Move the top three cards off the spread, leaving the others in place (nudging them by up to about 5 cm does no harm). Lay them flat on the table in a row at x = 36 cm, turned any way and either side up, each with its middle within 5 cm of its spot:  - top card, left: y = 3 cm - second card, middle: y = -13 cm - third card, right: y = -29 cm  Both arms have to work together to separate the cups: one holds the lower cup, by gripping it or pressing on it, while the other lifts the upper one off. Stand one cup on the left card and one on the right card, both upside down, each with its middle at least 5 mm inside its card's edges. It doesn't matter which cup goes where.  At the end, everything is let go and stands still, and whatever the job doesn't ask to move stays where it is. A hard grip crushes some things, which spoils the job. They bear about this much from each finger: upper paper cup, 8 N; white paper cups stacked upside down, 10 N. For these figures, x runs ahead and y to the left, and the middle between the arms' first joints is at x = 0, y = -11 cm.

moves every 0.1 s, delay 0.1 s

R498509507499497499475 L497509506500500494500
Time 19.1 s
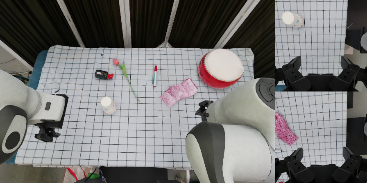C568 R555643271499600500493500400085e550559153 L430642276501600499496499400085e425558159

R496519513498494499475 L494519512500500488500
R494535526496490498478 L489534523500500479500
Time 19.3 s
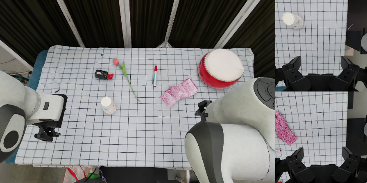C568 R555645272499600500496500400077e550557155 L429644277506600499496499400085e424557160

R493542533495487497487 L488541529500500474500
R492547537494486496500 L487544532500499471500
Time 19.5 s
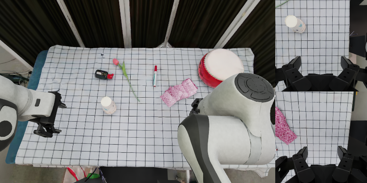C568 R554653277501600496504496400062e551554165 L427651282522597498496499400085e422554169

R491548538494486497500 L486543532500500471500
R491547538494485497500 L487541533500500471500
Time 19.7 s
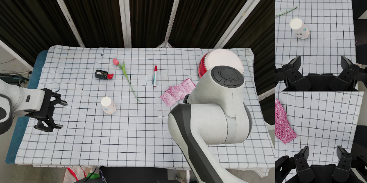C568 R551666286505599491517490402060e551551185 L423663289547588498497499400085e418551188

R492547538495485497500 L487541534500500471500
R491547537495485496500 L485542535501500471500
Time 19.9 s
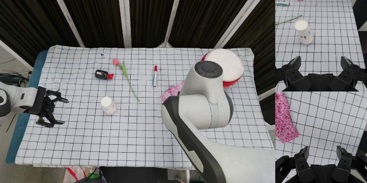C568 R550673292507599488525487404060e551551196 L421669293560580498498499400085e418552202

R491548537494485496500 L485542535501500471500
R492546536494486497500 L484541533501500472500
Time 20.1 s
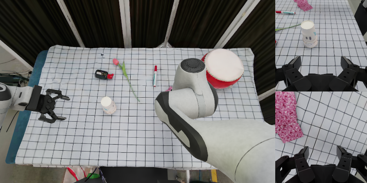C568 R548686301512598484538481410060e550555215 L418681301579562498498500400085e418560230

R492543536495487497500 L485538532500500473500
R495531526497490498500 L489528525500500479500
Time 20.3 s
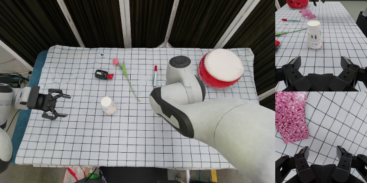C568 R546693306515597482544477413060e549558224 L416687305587549499499500400085e416570245

R496521518498493498500 L491520519500500485500
R499508508499497499500 L496506510501500493500
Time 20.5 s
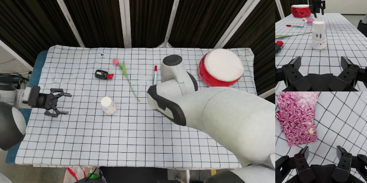C568 R545700311517597481550475417060e548563232 L413693310593537499499500400085e410581255

R500502503 L499500505
hold
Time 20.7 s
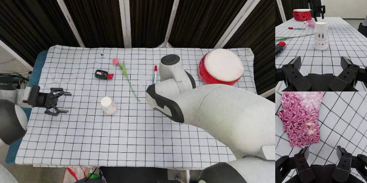C568 R545701313518596481551474418060e548564234 L412694311595533499499500400085e408585258

hold
hold
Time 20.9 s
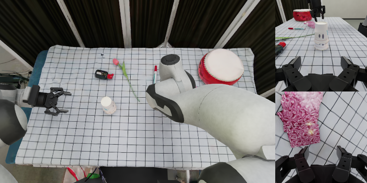C568 R545701313518596481551474418060e548564234 L412694312595533499499501400085e408585258

hold
R509508507503500496500
R519517513506500491500
R521524516506499490500
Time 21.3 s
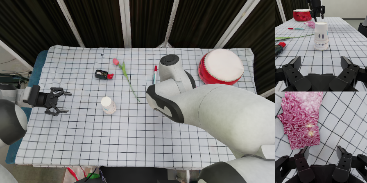C568 R549703315524596485549474417060e548565236 L413694312595533499499501400085e408585258

R516525513505499492500
R508519509503500496500
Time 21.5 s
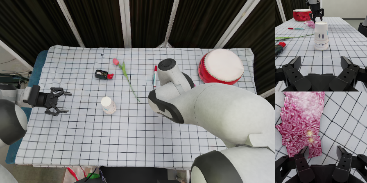C568 R551708317529595487548474417060e547567239 L413694312595533499499500400085e408585258

R504517504
R493512496
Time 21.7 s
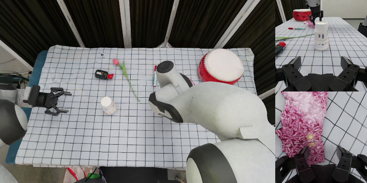C568 R553711318531594488548474416060e546569241 L413694312595533499499500400085e408585258

R486507492500500501500
R476506484499500503500
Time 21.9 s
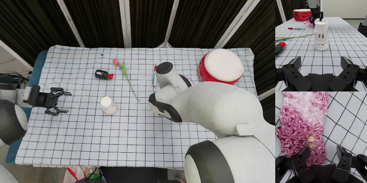C568 R552713317531594488548474416060e546570242 L413694312595533499499500400085e408585258

R472505482498502504500
R467503480498504504500
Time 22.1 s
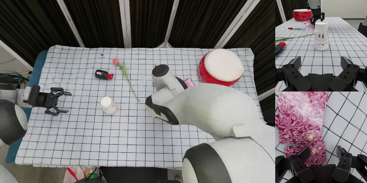C568 R546714314529595487548474416060e545570241 L413694312595533499499500400085e408585258

R461502478497505504500
R453502473497506505500
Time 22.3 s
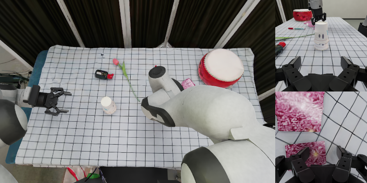C568 R539714310526595485546474415060e544569240 L413694312595533499499500400085e408585258

R451501473497507506500
R450501473497507506500
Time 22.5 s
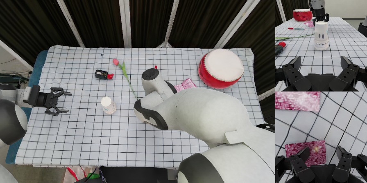C568 R529714305522596482543474413060e542568239 L413694312595533499499500400085e408585258

R450502473497507506500
R450502472497507506500
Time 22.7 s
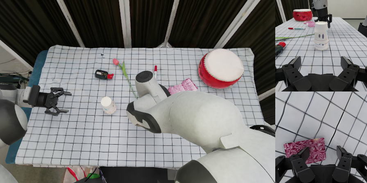C568 R519714300517596479539474412060e540568238 L413694312595533499499500400085e408585258

R451502472497507506500
R451501473498507506500
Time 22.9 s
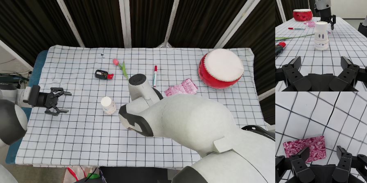C568 R508714294512596476536474410060e538567237 L413694312595533499499500400085e408585258

R450501474498507506500
R450501473498506506500
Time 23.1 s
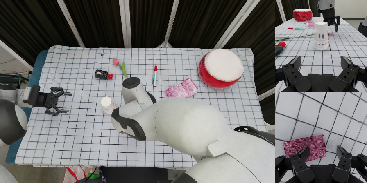C568 R498714289507597475532474409060e536567236 L413694312595533499499500400085e408585258

R450501473498507506500
R450502476499506503500
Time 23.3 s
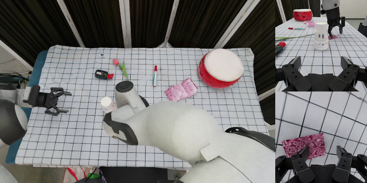C568 R487714284502596473529474408060e534567235 L413694312595533499499500400085e408585258

R449503477500504502500
R448503480
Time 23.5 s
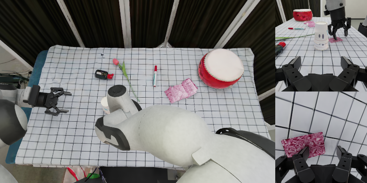C568 R474714278499596473526474407060e530568235 L413694312595533499499500400085e408585258

R449503483
R462503490
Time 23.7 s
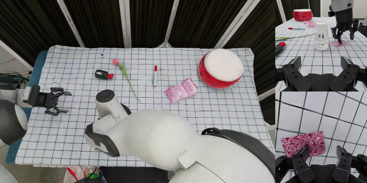C568 R464714274498596473525475407060e526569235 L413694312595533499499500400085e408585258

R472503494
R489493498
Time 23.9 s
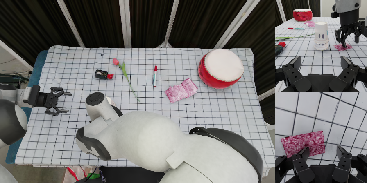C568 R458714273498596473525475407060e524571235 L413694312595533499499500400085e408585258

R497484500
R501485500
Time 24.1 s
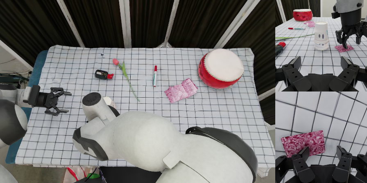C568 R456713272498596473525474407060e523570235 L413694312595533499499500400085e408585258

R501494500
R500504499
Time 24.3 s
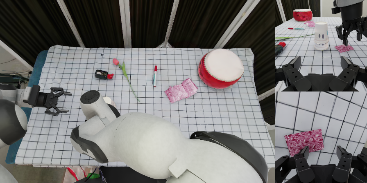C568 R457709273498596473525474407060e524569233 L413694312595533499499500400085e408585258

R500504500
hold
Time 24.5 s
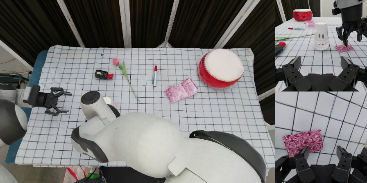C568 R457710272498596473525474407060e524569234 L413694312595533499499500400085e408585258

hold
R511493504500497500500
R522487507500494499500
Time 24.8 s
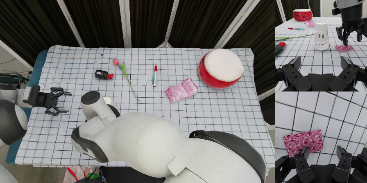C568 R457710273498596473526474407060e525569233 L413694312595533499499500400085e408585258

R542478512500490498500
R552476516500488499500
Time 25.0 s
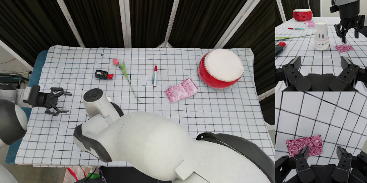C568 R463707274500596473531474409060e527567231 L413694312595533499499500400085e408585258

R559482521500490499500
R560489526500492499500
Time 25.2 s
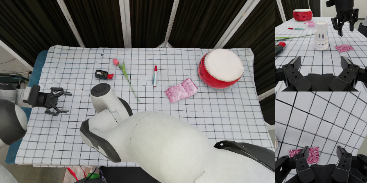C568 R474702278503596473538474411060e532563228 L413694312595533499499500400085e408585258

R559498528500494500500
R558500529500496500500
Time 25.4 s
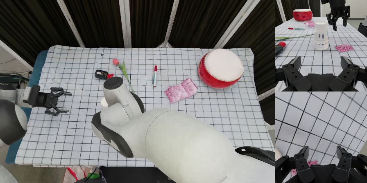C568 R487700284505596473543474414060e536561227 L413694312595533499499500400085e408585258

R559501530501496500500
R558500530501496499500
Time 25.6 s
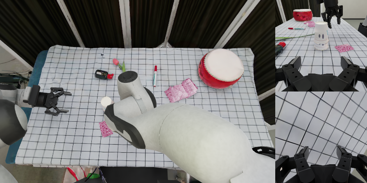C568 R499700290506596474545474415060e539561228 L413694312595533499499500400085e408585258

R557500530500496500500
R558500531500496500500
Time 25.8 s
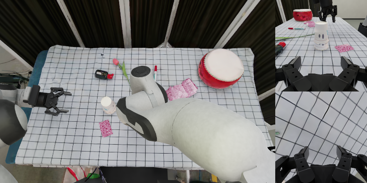C568 R512700296507596475547474416060e542561229 L413694312595533499499500400085e408585258

R558501531500496500500
R557501531500496499500
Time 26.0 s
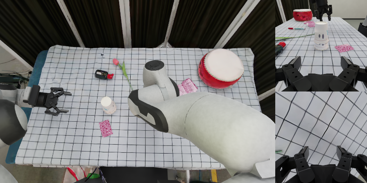C568 R524700302508597475550475417060e545562230 L413694312595533499499500400085e408585258

R554501529499496499500
R553501530499496499500
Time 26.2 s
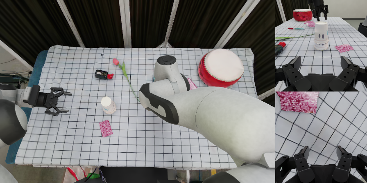C568 R536700308509597475552474418060e548563233 L413694312595533499499500400085e408585258

R540501522
R528501516500498500500
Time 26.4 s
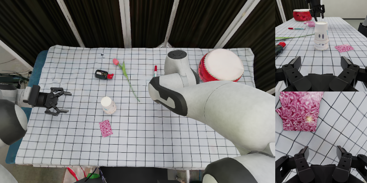C568 R547700314510596475553474420060e551565236 L413694312595533499499500400085e408585258

R510500506
R502500502
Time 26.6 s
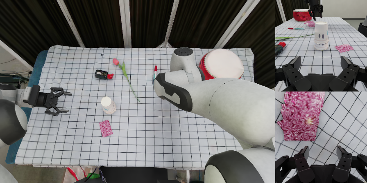C568 R551700316510596475554474420060e552566237 L413694312595533499499500400085e408585258

hold
hold
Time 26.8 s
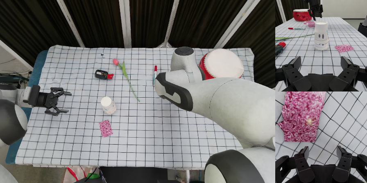C568 R552700316510596475555474420060e552566237 L413694312595533499499500400085e408585258

hold
hold
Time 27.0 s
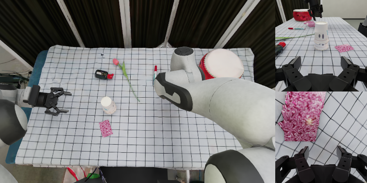C568 R551700316510596475555474421060e552566237 L413694312595533499499500400085e408585258

R507510508
R514518516
R516524520
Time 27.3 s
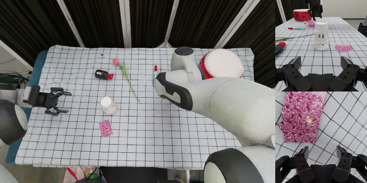C568 R553702318510596475555474420060e553567239 L413694312595533499499500400085e408585258

R513523517
R505517509
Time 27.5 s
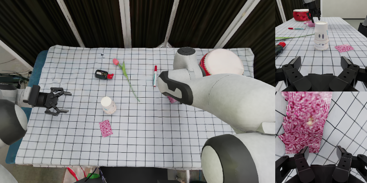C568 R557707321510596475554474420060e554571244 L413694312595533499499500400085e408585258

R502516504
R492512495
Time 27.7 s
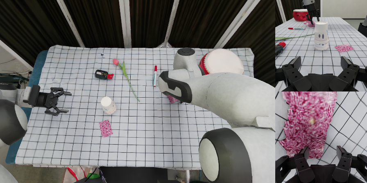C568 R557711323510596475554474420060e554574246 L413694312595533499499500400085e408585258

R483510489
R474509481
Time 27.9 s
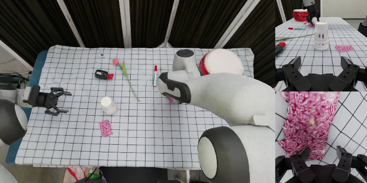C568 R556713322510596475555474421060e554574247 L413694312595533499499500400085e408585258

R471507479501499501500
R467502472500498501500
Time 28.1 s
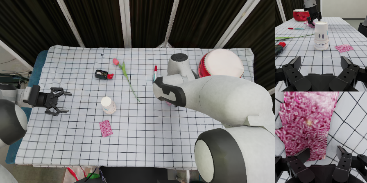C568 R550715318510596475555474421060e552573246 L413694312595533499499500400085e408585258

R462501465500497501500
R456500460500497500500
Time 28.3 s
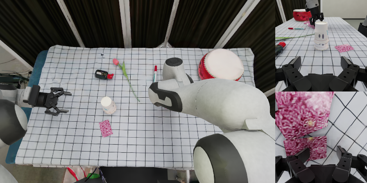C568 R543715312510596475557474422060e550571244 L413694312595533499499500400085e408585258

R456500460500497501500
R457501459500497501500
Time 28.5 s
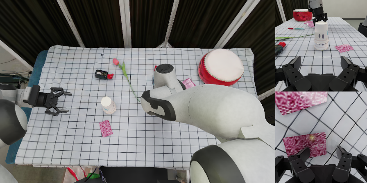C568 R534715304511596475559473424060e547569240 L413694312595533499499500400085e408585258

R457501461500497501500
R456500459500497501500
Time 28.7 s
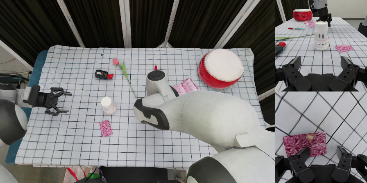C568 R525715296511596475561474425060e544566237 L413694312595533499499500400085e408585258

R455500459500497501500
R457500460
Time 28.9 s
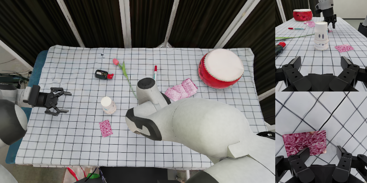C568 R515715288511596475563474427060e541565234 L413694312595533499499500400085e408585258

R457501460
R466501469500500501500
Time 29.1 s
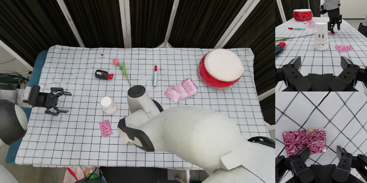C568 R506715280511596475564474427060e539563232 L413694312595533499499500400085e408585258

R475500477
R490491491
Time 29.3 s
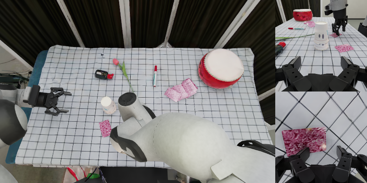C568 R499715274511596475564474428060e536563230 L413694312595533499499500400085e408585258

R497483497
R501485500
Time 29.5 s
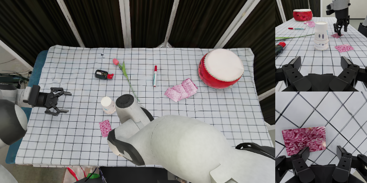C568 R497713272511596475564474427060e536562228 L413694312595533499499500400085e408585258

R501494499
R500503498
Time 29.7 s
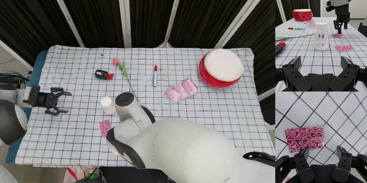C568 R498710273511596475564474427060e537560225 L413694312595533499499500400085e408585258

R499502499
hold
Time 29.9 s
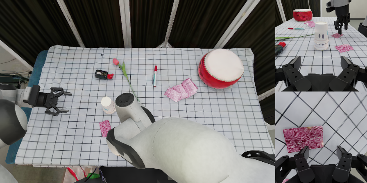C568 R498710272511596475564474427060e537560226 L413694312595533499499500400085e408585258

hold
hold
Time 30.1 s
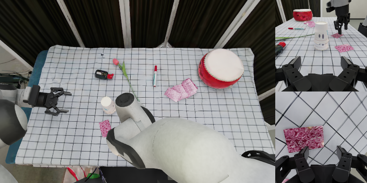C568 R497710272511596475564474427060e537560226 L413694312595533499499500400085e408585258

R510494508
R519489515500499500500
R535481528500497499500
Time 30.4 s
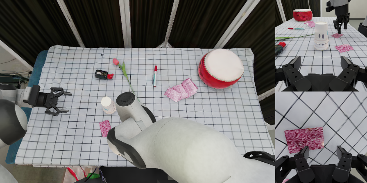C568 R500709274510596475564475428060e538560225 L413694312595533499499500400085e408585258

R542478535500497499500
R548481541500497499500
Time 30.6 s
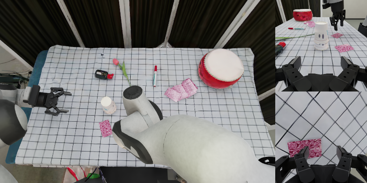C568 R507705280511596476565475429060e540559224 L413694312595533499499500400085e408585258

R551486541500496499500
R550495541500496499500
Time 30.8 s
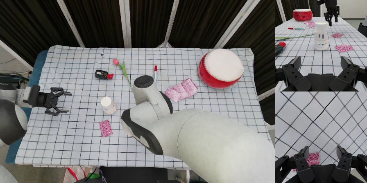C568 R518701289512596476567475430060e543558224 L413694312595533499499500400085e408585258

R549499542500496499500
R550502544500497499500
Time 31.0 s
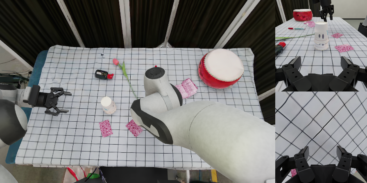C568 R528700297513596477569475432060e546559226 L413694312595533499499500400085e408585258

R551501544500497499500
R549501542500496499500
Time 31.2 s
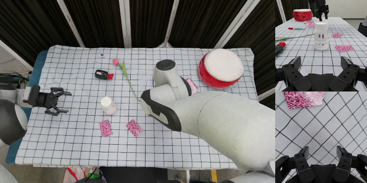C568 R539700306514597478570475433060e549562231 L413694312595533499499500400085e408585258

R547501540500496499500
R535501530
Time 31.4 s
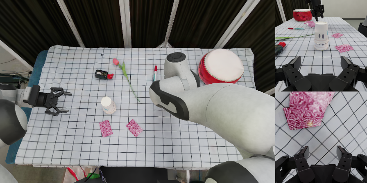C568 R550700314515597479572475435060e551564235 L413694312595533499499500400085e408585258

R524500521
R509500509
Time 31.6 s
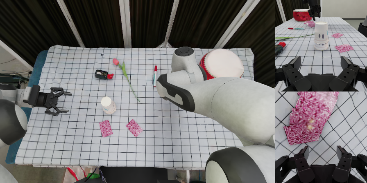C568 R557700320515597479572475436060e553567238 L413694312595533499499500400085e408585258

R502500503
hold
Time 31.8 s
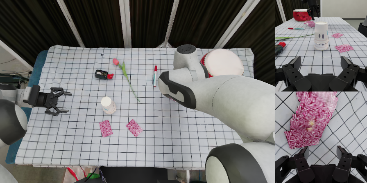C568 R558700321515597479572474436060e554567239 L413694312595533499499500400085e408585258

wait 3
R504509506500492499500
R507518512500484499500
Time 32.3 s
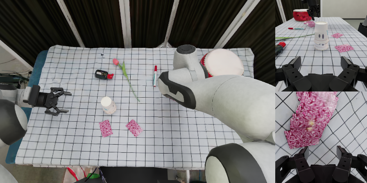C568 R558701322516596479574474438060e554568240 L413694312595533499499500400085e408585258

R507524514500484500500
R506522512500486500500
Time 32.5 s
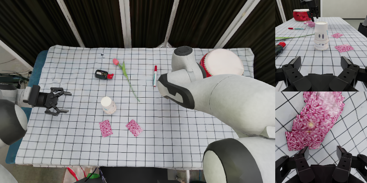C568 R560705324519596481581473447060e554570242 L413694312595533499499500400085e408585258

R504517508501492500500
R501517504
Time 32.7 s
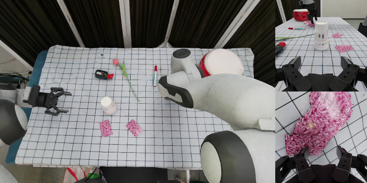C568 R561709326521596482585473455060e554573245 L413694312595533499499500400085e408585258

R497514494
R493508487
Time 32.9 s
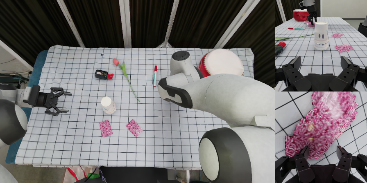C568 R561712326521596483585474455060e554574246 L413694312595533499499500400085e408585258

R489507476499499500500
R486507472500498500500
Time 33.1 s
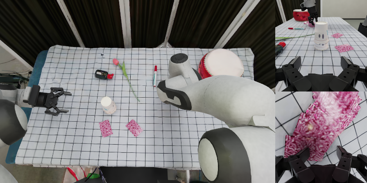C568 R559714323521596483586474456060e554573246 L413694312595533499499500400085e408585258

R486504466500497501500
R487502461500495501500
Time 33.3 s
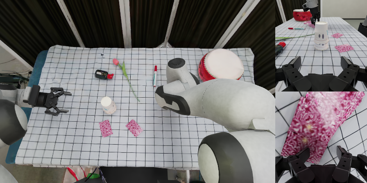C568 R556715317521596483586473457060e553571244 L413694312595533499499500400085e408585258

R488500455499495501500
R486499452500495500500
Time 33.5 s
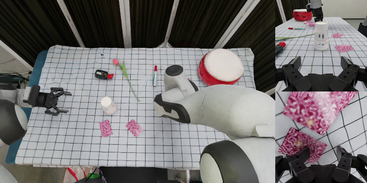C568 R553715309521596483588474461060e552568240 L413694312595533499499500400085e408585258

R484501449500495500500
R484501449500494500500
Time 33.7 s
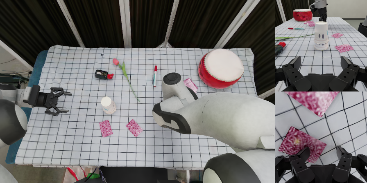C568 R550715299522596483590473464060e551564235 L413694312595533499499500400085e408585258

R485501451499496501500
R486500453499498501500
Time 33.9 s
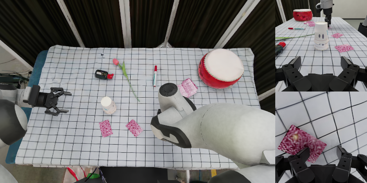C568 R547715289522596483591473468060e550561230 L413694312595533499499500400085e408585258

R489501462
R491500473
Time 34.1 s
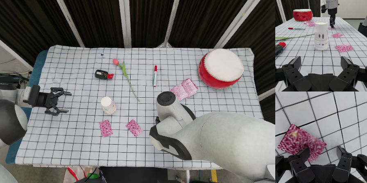C568 R544715279522596483592473470060e549559226 L413694312595533499499500400085e408585258

R496491489
R498483496
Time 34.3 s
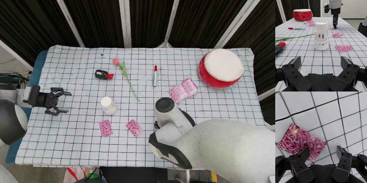C568 R543714275522596483592474470060e548558223 L413694312595533499499500400085e408585258

R500485500
R500494499
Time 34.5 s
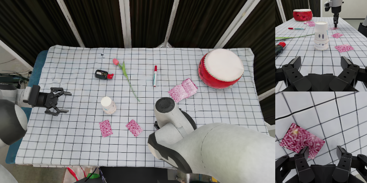C568 R542711275522596483591474469060e548556220 L413694312595533499499500400085e408585258

R500503498
R499502500
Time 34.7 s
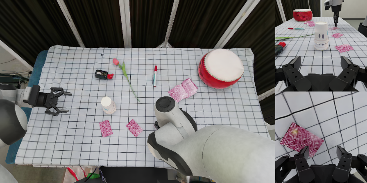C568 R542710275522596483591473469060e548556218 L413694312595533499499500400085e408585258

hold
hold
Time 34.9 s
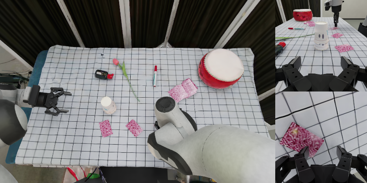C568 R542710275522596483591474469060e548556219 L413694312595533499499500400085e408585258

hold
R491495504501505501508 L503501500
R483490507503510501508 L505502500
R469482513504516501506 L509503500
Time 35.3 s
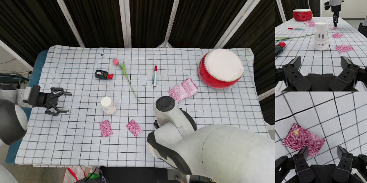C568 R540709276520597483590475464065e548556218 L413694311595533499498500400085e408585258

R461477514504520501500 L510504500
R456475517504522502500 L512504500
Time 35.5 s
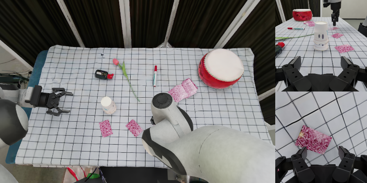C568 R534705279517597484585477452068e547555216 L415695311595533499498500400085e409585258

R457475517505523501500 L513505500
R458476516505524501500 L515506501
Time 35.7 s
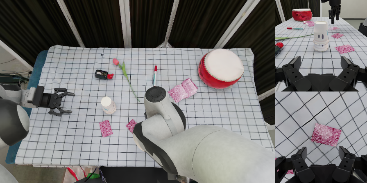C568 R525700283514598485576480438068e545554214 L417696311595533499498500400085e410584258

R457475516505524502500 L517507500
R458474517505523502500 L517507500
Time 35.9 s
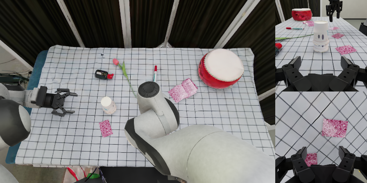C568 R516695286510599487563484424068e544554213 L421697311595533498498500400085e411584258

R459475517505523501500 L517506500
R457476516504523501500 L517506501
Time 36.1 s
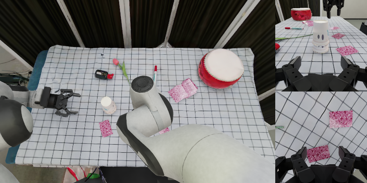C568 R507689290507599490549488414068e543554212 L424699311595533498498500400085e412584258

R456476517504524502500 L517507500
R460479517505524502500 L517507500
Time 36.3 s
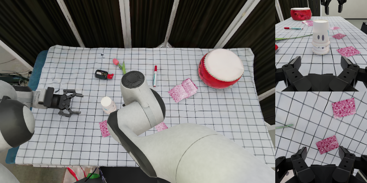C568 R498684294504600493534492406068e541554212 L428700311595533498498500400085e414584258

R464482516505523501500 L516506500
R463487515504519501500 L514505501
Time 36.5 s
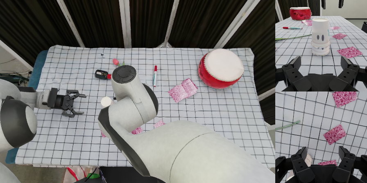C568 R490680297501600496516496401068e540554213 L431701311595533498498500400085e415584258

R460489518503515500500 L513505501
R451496522501508500500 L511505500
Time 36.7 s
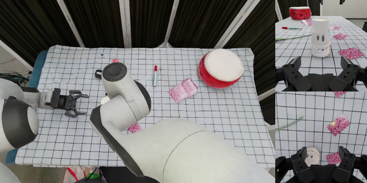C568 R482677301500600499503499400068e539555215 L434702311595533498498500400085e416584259

R445500525 L509504500
R455504522 L507503500
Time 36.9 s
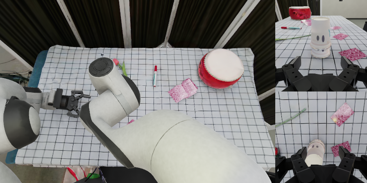C568 R472676305500600500499500400068e536558221 L436703311595533498498500400085e417584259

R470504516 L505502501
R489502507 L503501501
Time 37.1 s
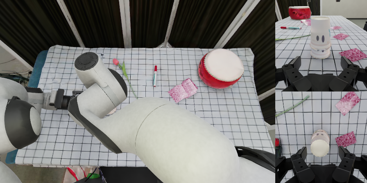C568 R463677309500600499499499400068e532562227 L438704311595533499498500400085e417584259

R497500502
R502500500
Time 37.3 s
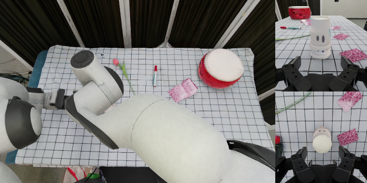C568 R460677310500600499499499400068e531564229 L438704311595533499498500400085e417584259

hold
hold
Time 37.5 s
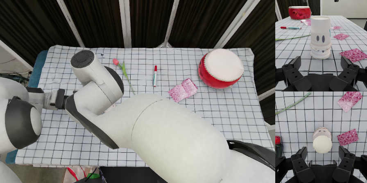C568 R461677311500600499499499400068e531564229 L438704311594533499499500400085e417584259

hold
R500508499 L513505500
R500517500 L525510500
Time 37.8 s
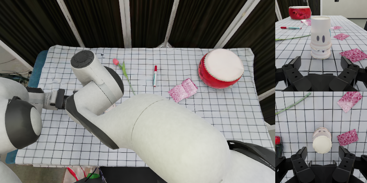C568 R461677310500600499499499400068e531564229 L438704311595533499499500400085e418584259

R499523501 L536514500
R498522502 L535514501
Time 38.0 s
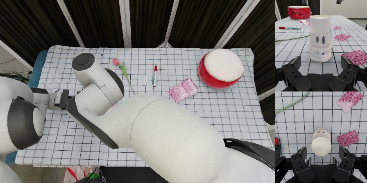C568 R461681310500600499499499400068e530565230 L445706311595533499498500400085e419584259

R499517501 L530512501
R499515501 L528512500
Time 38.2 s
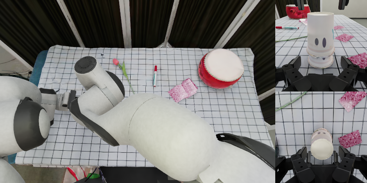C568 R461685310500600499499499400068e530566232 L452709311594533499498500400085e422584260

R499514501 L525510500
R499513502 L522509501
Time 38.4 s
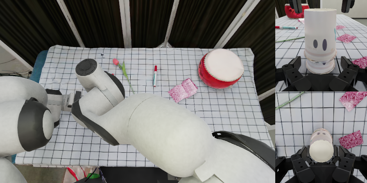C568 R461688310500600499499499400068e529567233 L458711310594533499499500400085e424585260

R499507501501500500486 L511505501499499500481
R500502501501500500486 L502502501499499500481
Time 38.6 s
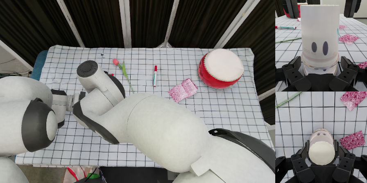C568 R461691310500600499499499400067e529568234 L462712310594533499499500400083e426585261

R500500501501500500489 L498500500500500500484
L499500500500500500493
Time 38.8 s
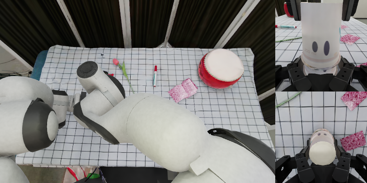C568 R461691310500600500499500400055e528568234 L462713311594533499500500400069e426586261

hold
hold
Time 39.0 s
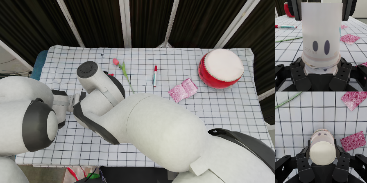C568 R461691310500600500499500400054e529568234 L462712311594533500500500400066e426586261

hold
R500489500
R500477499
R501463498
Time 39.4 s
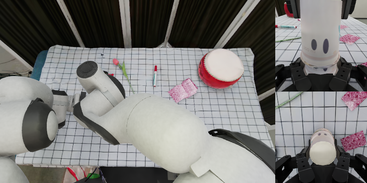C568 R461689311500600501499501400054e529567233 L462713311594533500500500400066e426586261

R501459497
R517467492
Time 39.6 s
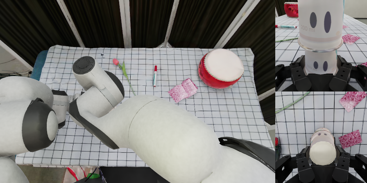C568 R461680310501600501499501400054e530564229 L462713311594533500500500400066e426586261

R533475486
R552492479
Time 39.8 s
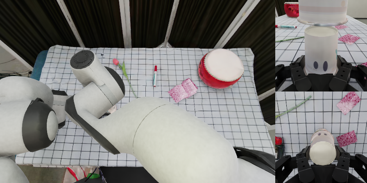C568 R467673308501600500499500400054e534560223 L462713310594533499500500400066e426586261

R557503476
R558517476 L499491497
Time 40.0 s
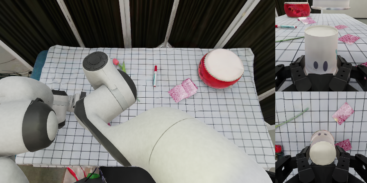C568 R476672304501600500499500400054e537557217 L462713310594533499499500400066e426585261

R556522478 L499481493
R553525479 L498483473
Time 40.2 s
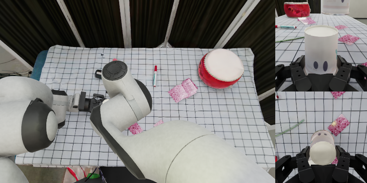C568 R488676300501600500499500400054e540554211 L462711310594533499499500400066e426584260

R553526479 L496493457
R552526479 L495503445
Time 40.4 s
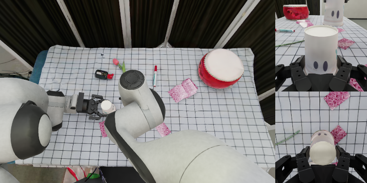C568 R500681295501600500499500400054e542553207 L461707304594533499499499400066e425580257

R552525480 L494501447
R539519485 L495498457
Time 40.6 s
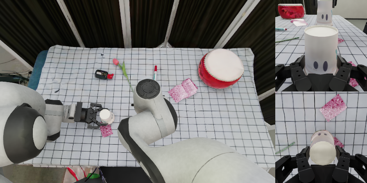C568 R511687291501600500499500400054e544552205 L460708293594533499499499400066e424577254

R528514490 L496498465
R510505496 L499500484
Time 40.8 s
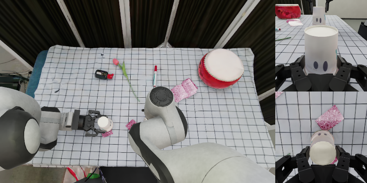C568 R519691287501600500499500400054e546552204 L459708284594533499499499400066e423575252

R503501498 L500499495
R499498500 L500499502
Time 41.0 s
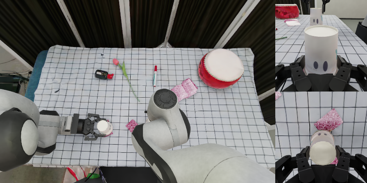C568 R520692287501600500499500400054e546552204 L459708281594533499499499400066e423574251

hold
hold
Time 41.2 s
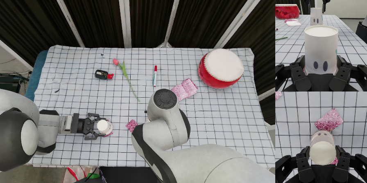C568 R520692287500600501499501400054e546552203 L459708282594533499499500400066e423574251

hold
R514504494 L501503500
R529508489 L500506500
R538511486 L500509500
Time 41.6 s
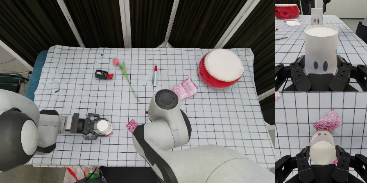C568 R524692285501600500499500400054e546551203 L459708281594533499499499400066e423574251

R534511488 L500509501
R519511493 L500507502
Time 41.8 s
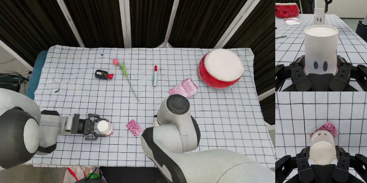C568 R532695282501600500499500400054e548551201 L459710281594533499499499400066e423575253

R510512497 L500505502
R501508500 L499504501
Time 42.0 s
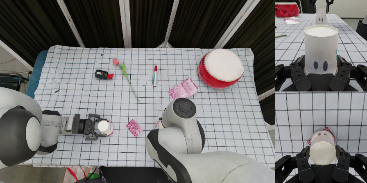C568 R535697281500600500499500400054e548551202 L459711281594533499499499400066e423576253

R500504501 L500502501
hold
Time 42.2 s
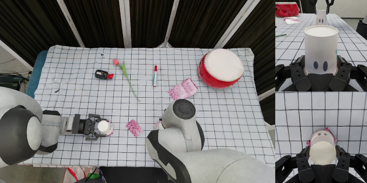C568 R535699280500600500499500400054e548551203 L459712281594533499499499400066e423577254

hold
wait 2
R500500500500500500514 L500501500501500500519
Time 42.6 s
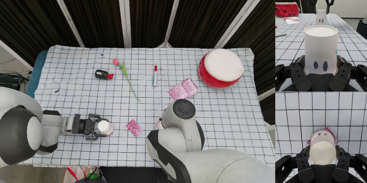C568 R535698281500600500499500400054e548551203 L459712282594533499499499400066e423577254

R500500500500500500514 L500501500501500500519
R500492500500500500511 L493498500500500500516
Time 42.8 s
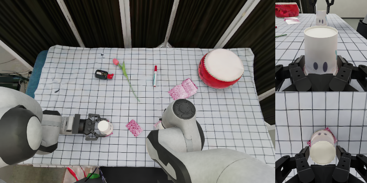C568 R535698281500600500499500400061e548551203 L459712282594533499499500400073e423577254

R500483500 L486495500500500500507
R500468500 L472490500
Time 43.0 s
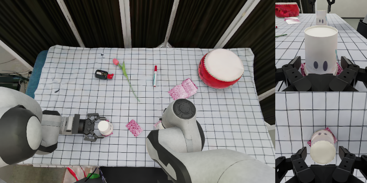C568 R535697281500600501499501400069e548551201 L457712282594533500499500400085e422577254

R499460499 L465486499
R499465499 L462485499
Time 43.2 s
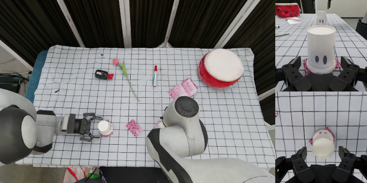C568 R536690281501600501499501400068e549550194 L451710282594533500500501400085e420576253

R499474498 L464486499
R499491499 L472489499
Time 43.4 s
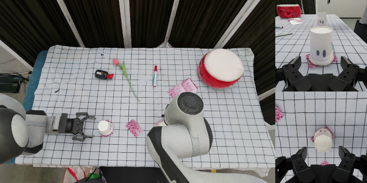C568 R535682281501600501499501400068e549550187 L443707282594533500500501400085e416575251

R499497500 L479491499
L491495499
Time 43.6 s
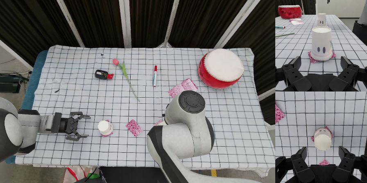C568 R535681281501600501499501400068e550550185 L438705282594533500500501400085e414575250

L498498499
hold
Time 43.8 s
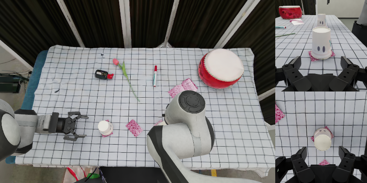C568 R536681281501600501499501400068e550550185 L436704282594533500500501400085e414574250

hold
hold
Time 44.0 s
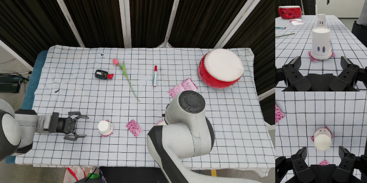C568 R535681281500600501499501400068e550550185 L436704282594533500499501400085e414574250

hold
hold
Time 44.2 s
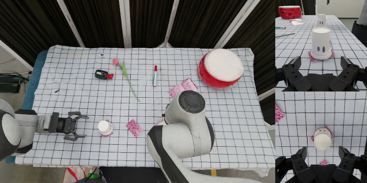C568 R535681281500600500499500400068e550550185 L436704282594533500499500400085e414574250

hold
hold
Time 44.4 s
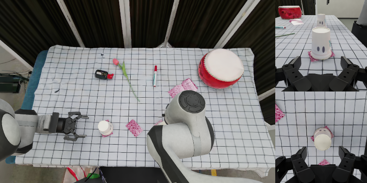C568 R535681281500600500499500400068e550550185 L436704282594533499499500400085e414574250

hold
hold
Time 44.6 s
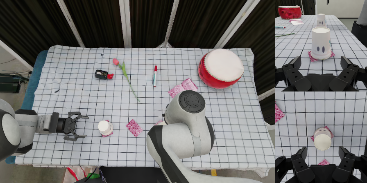C568 R535681281500600500499500400068e550550185 L436704282594533499499500400085e414574250

hold
hold
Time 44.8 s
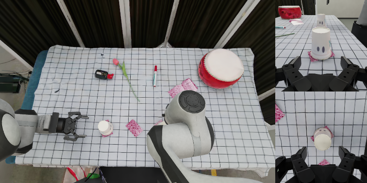C568 R535681281500600500499500400068e550550185 L436704282594533499499500400085e414574250

hold
hold
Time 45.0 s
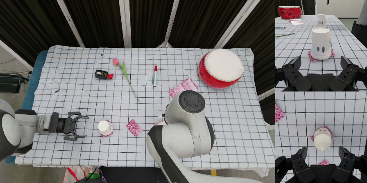C568 R535681281500600500499500400068e550550185 L436704282594533499499500400085e414574250

hold
hold
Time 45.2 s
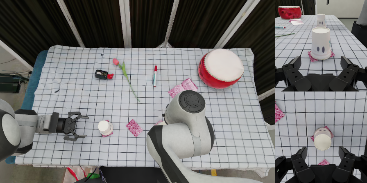C568 R535681281500600500499500400068e550550185 L436704282594533499499500400085e414574250

done
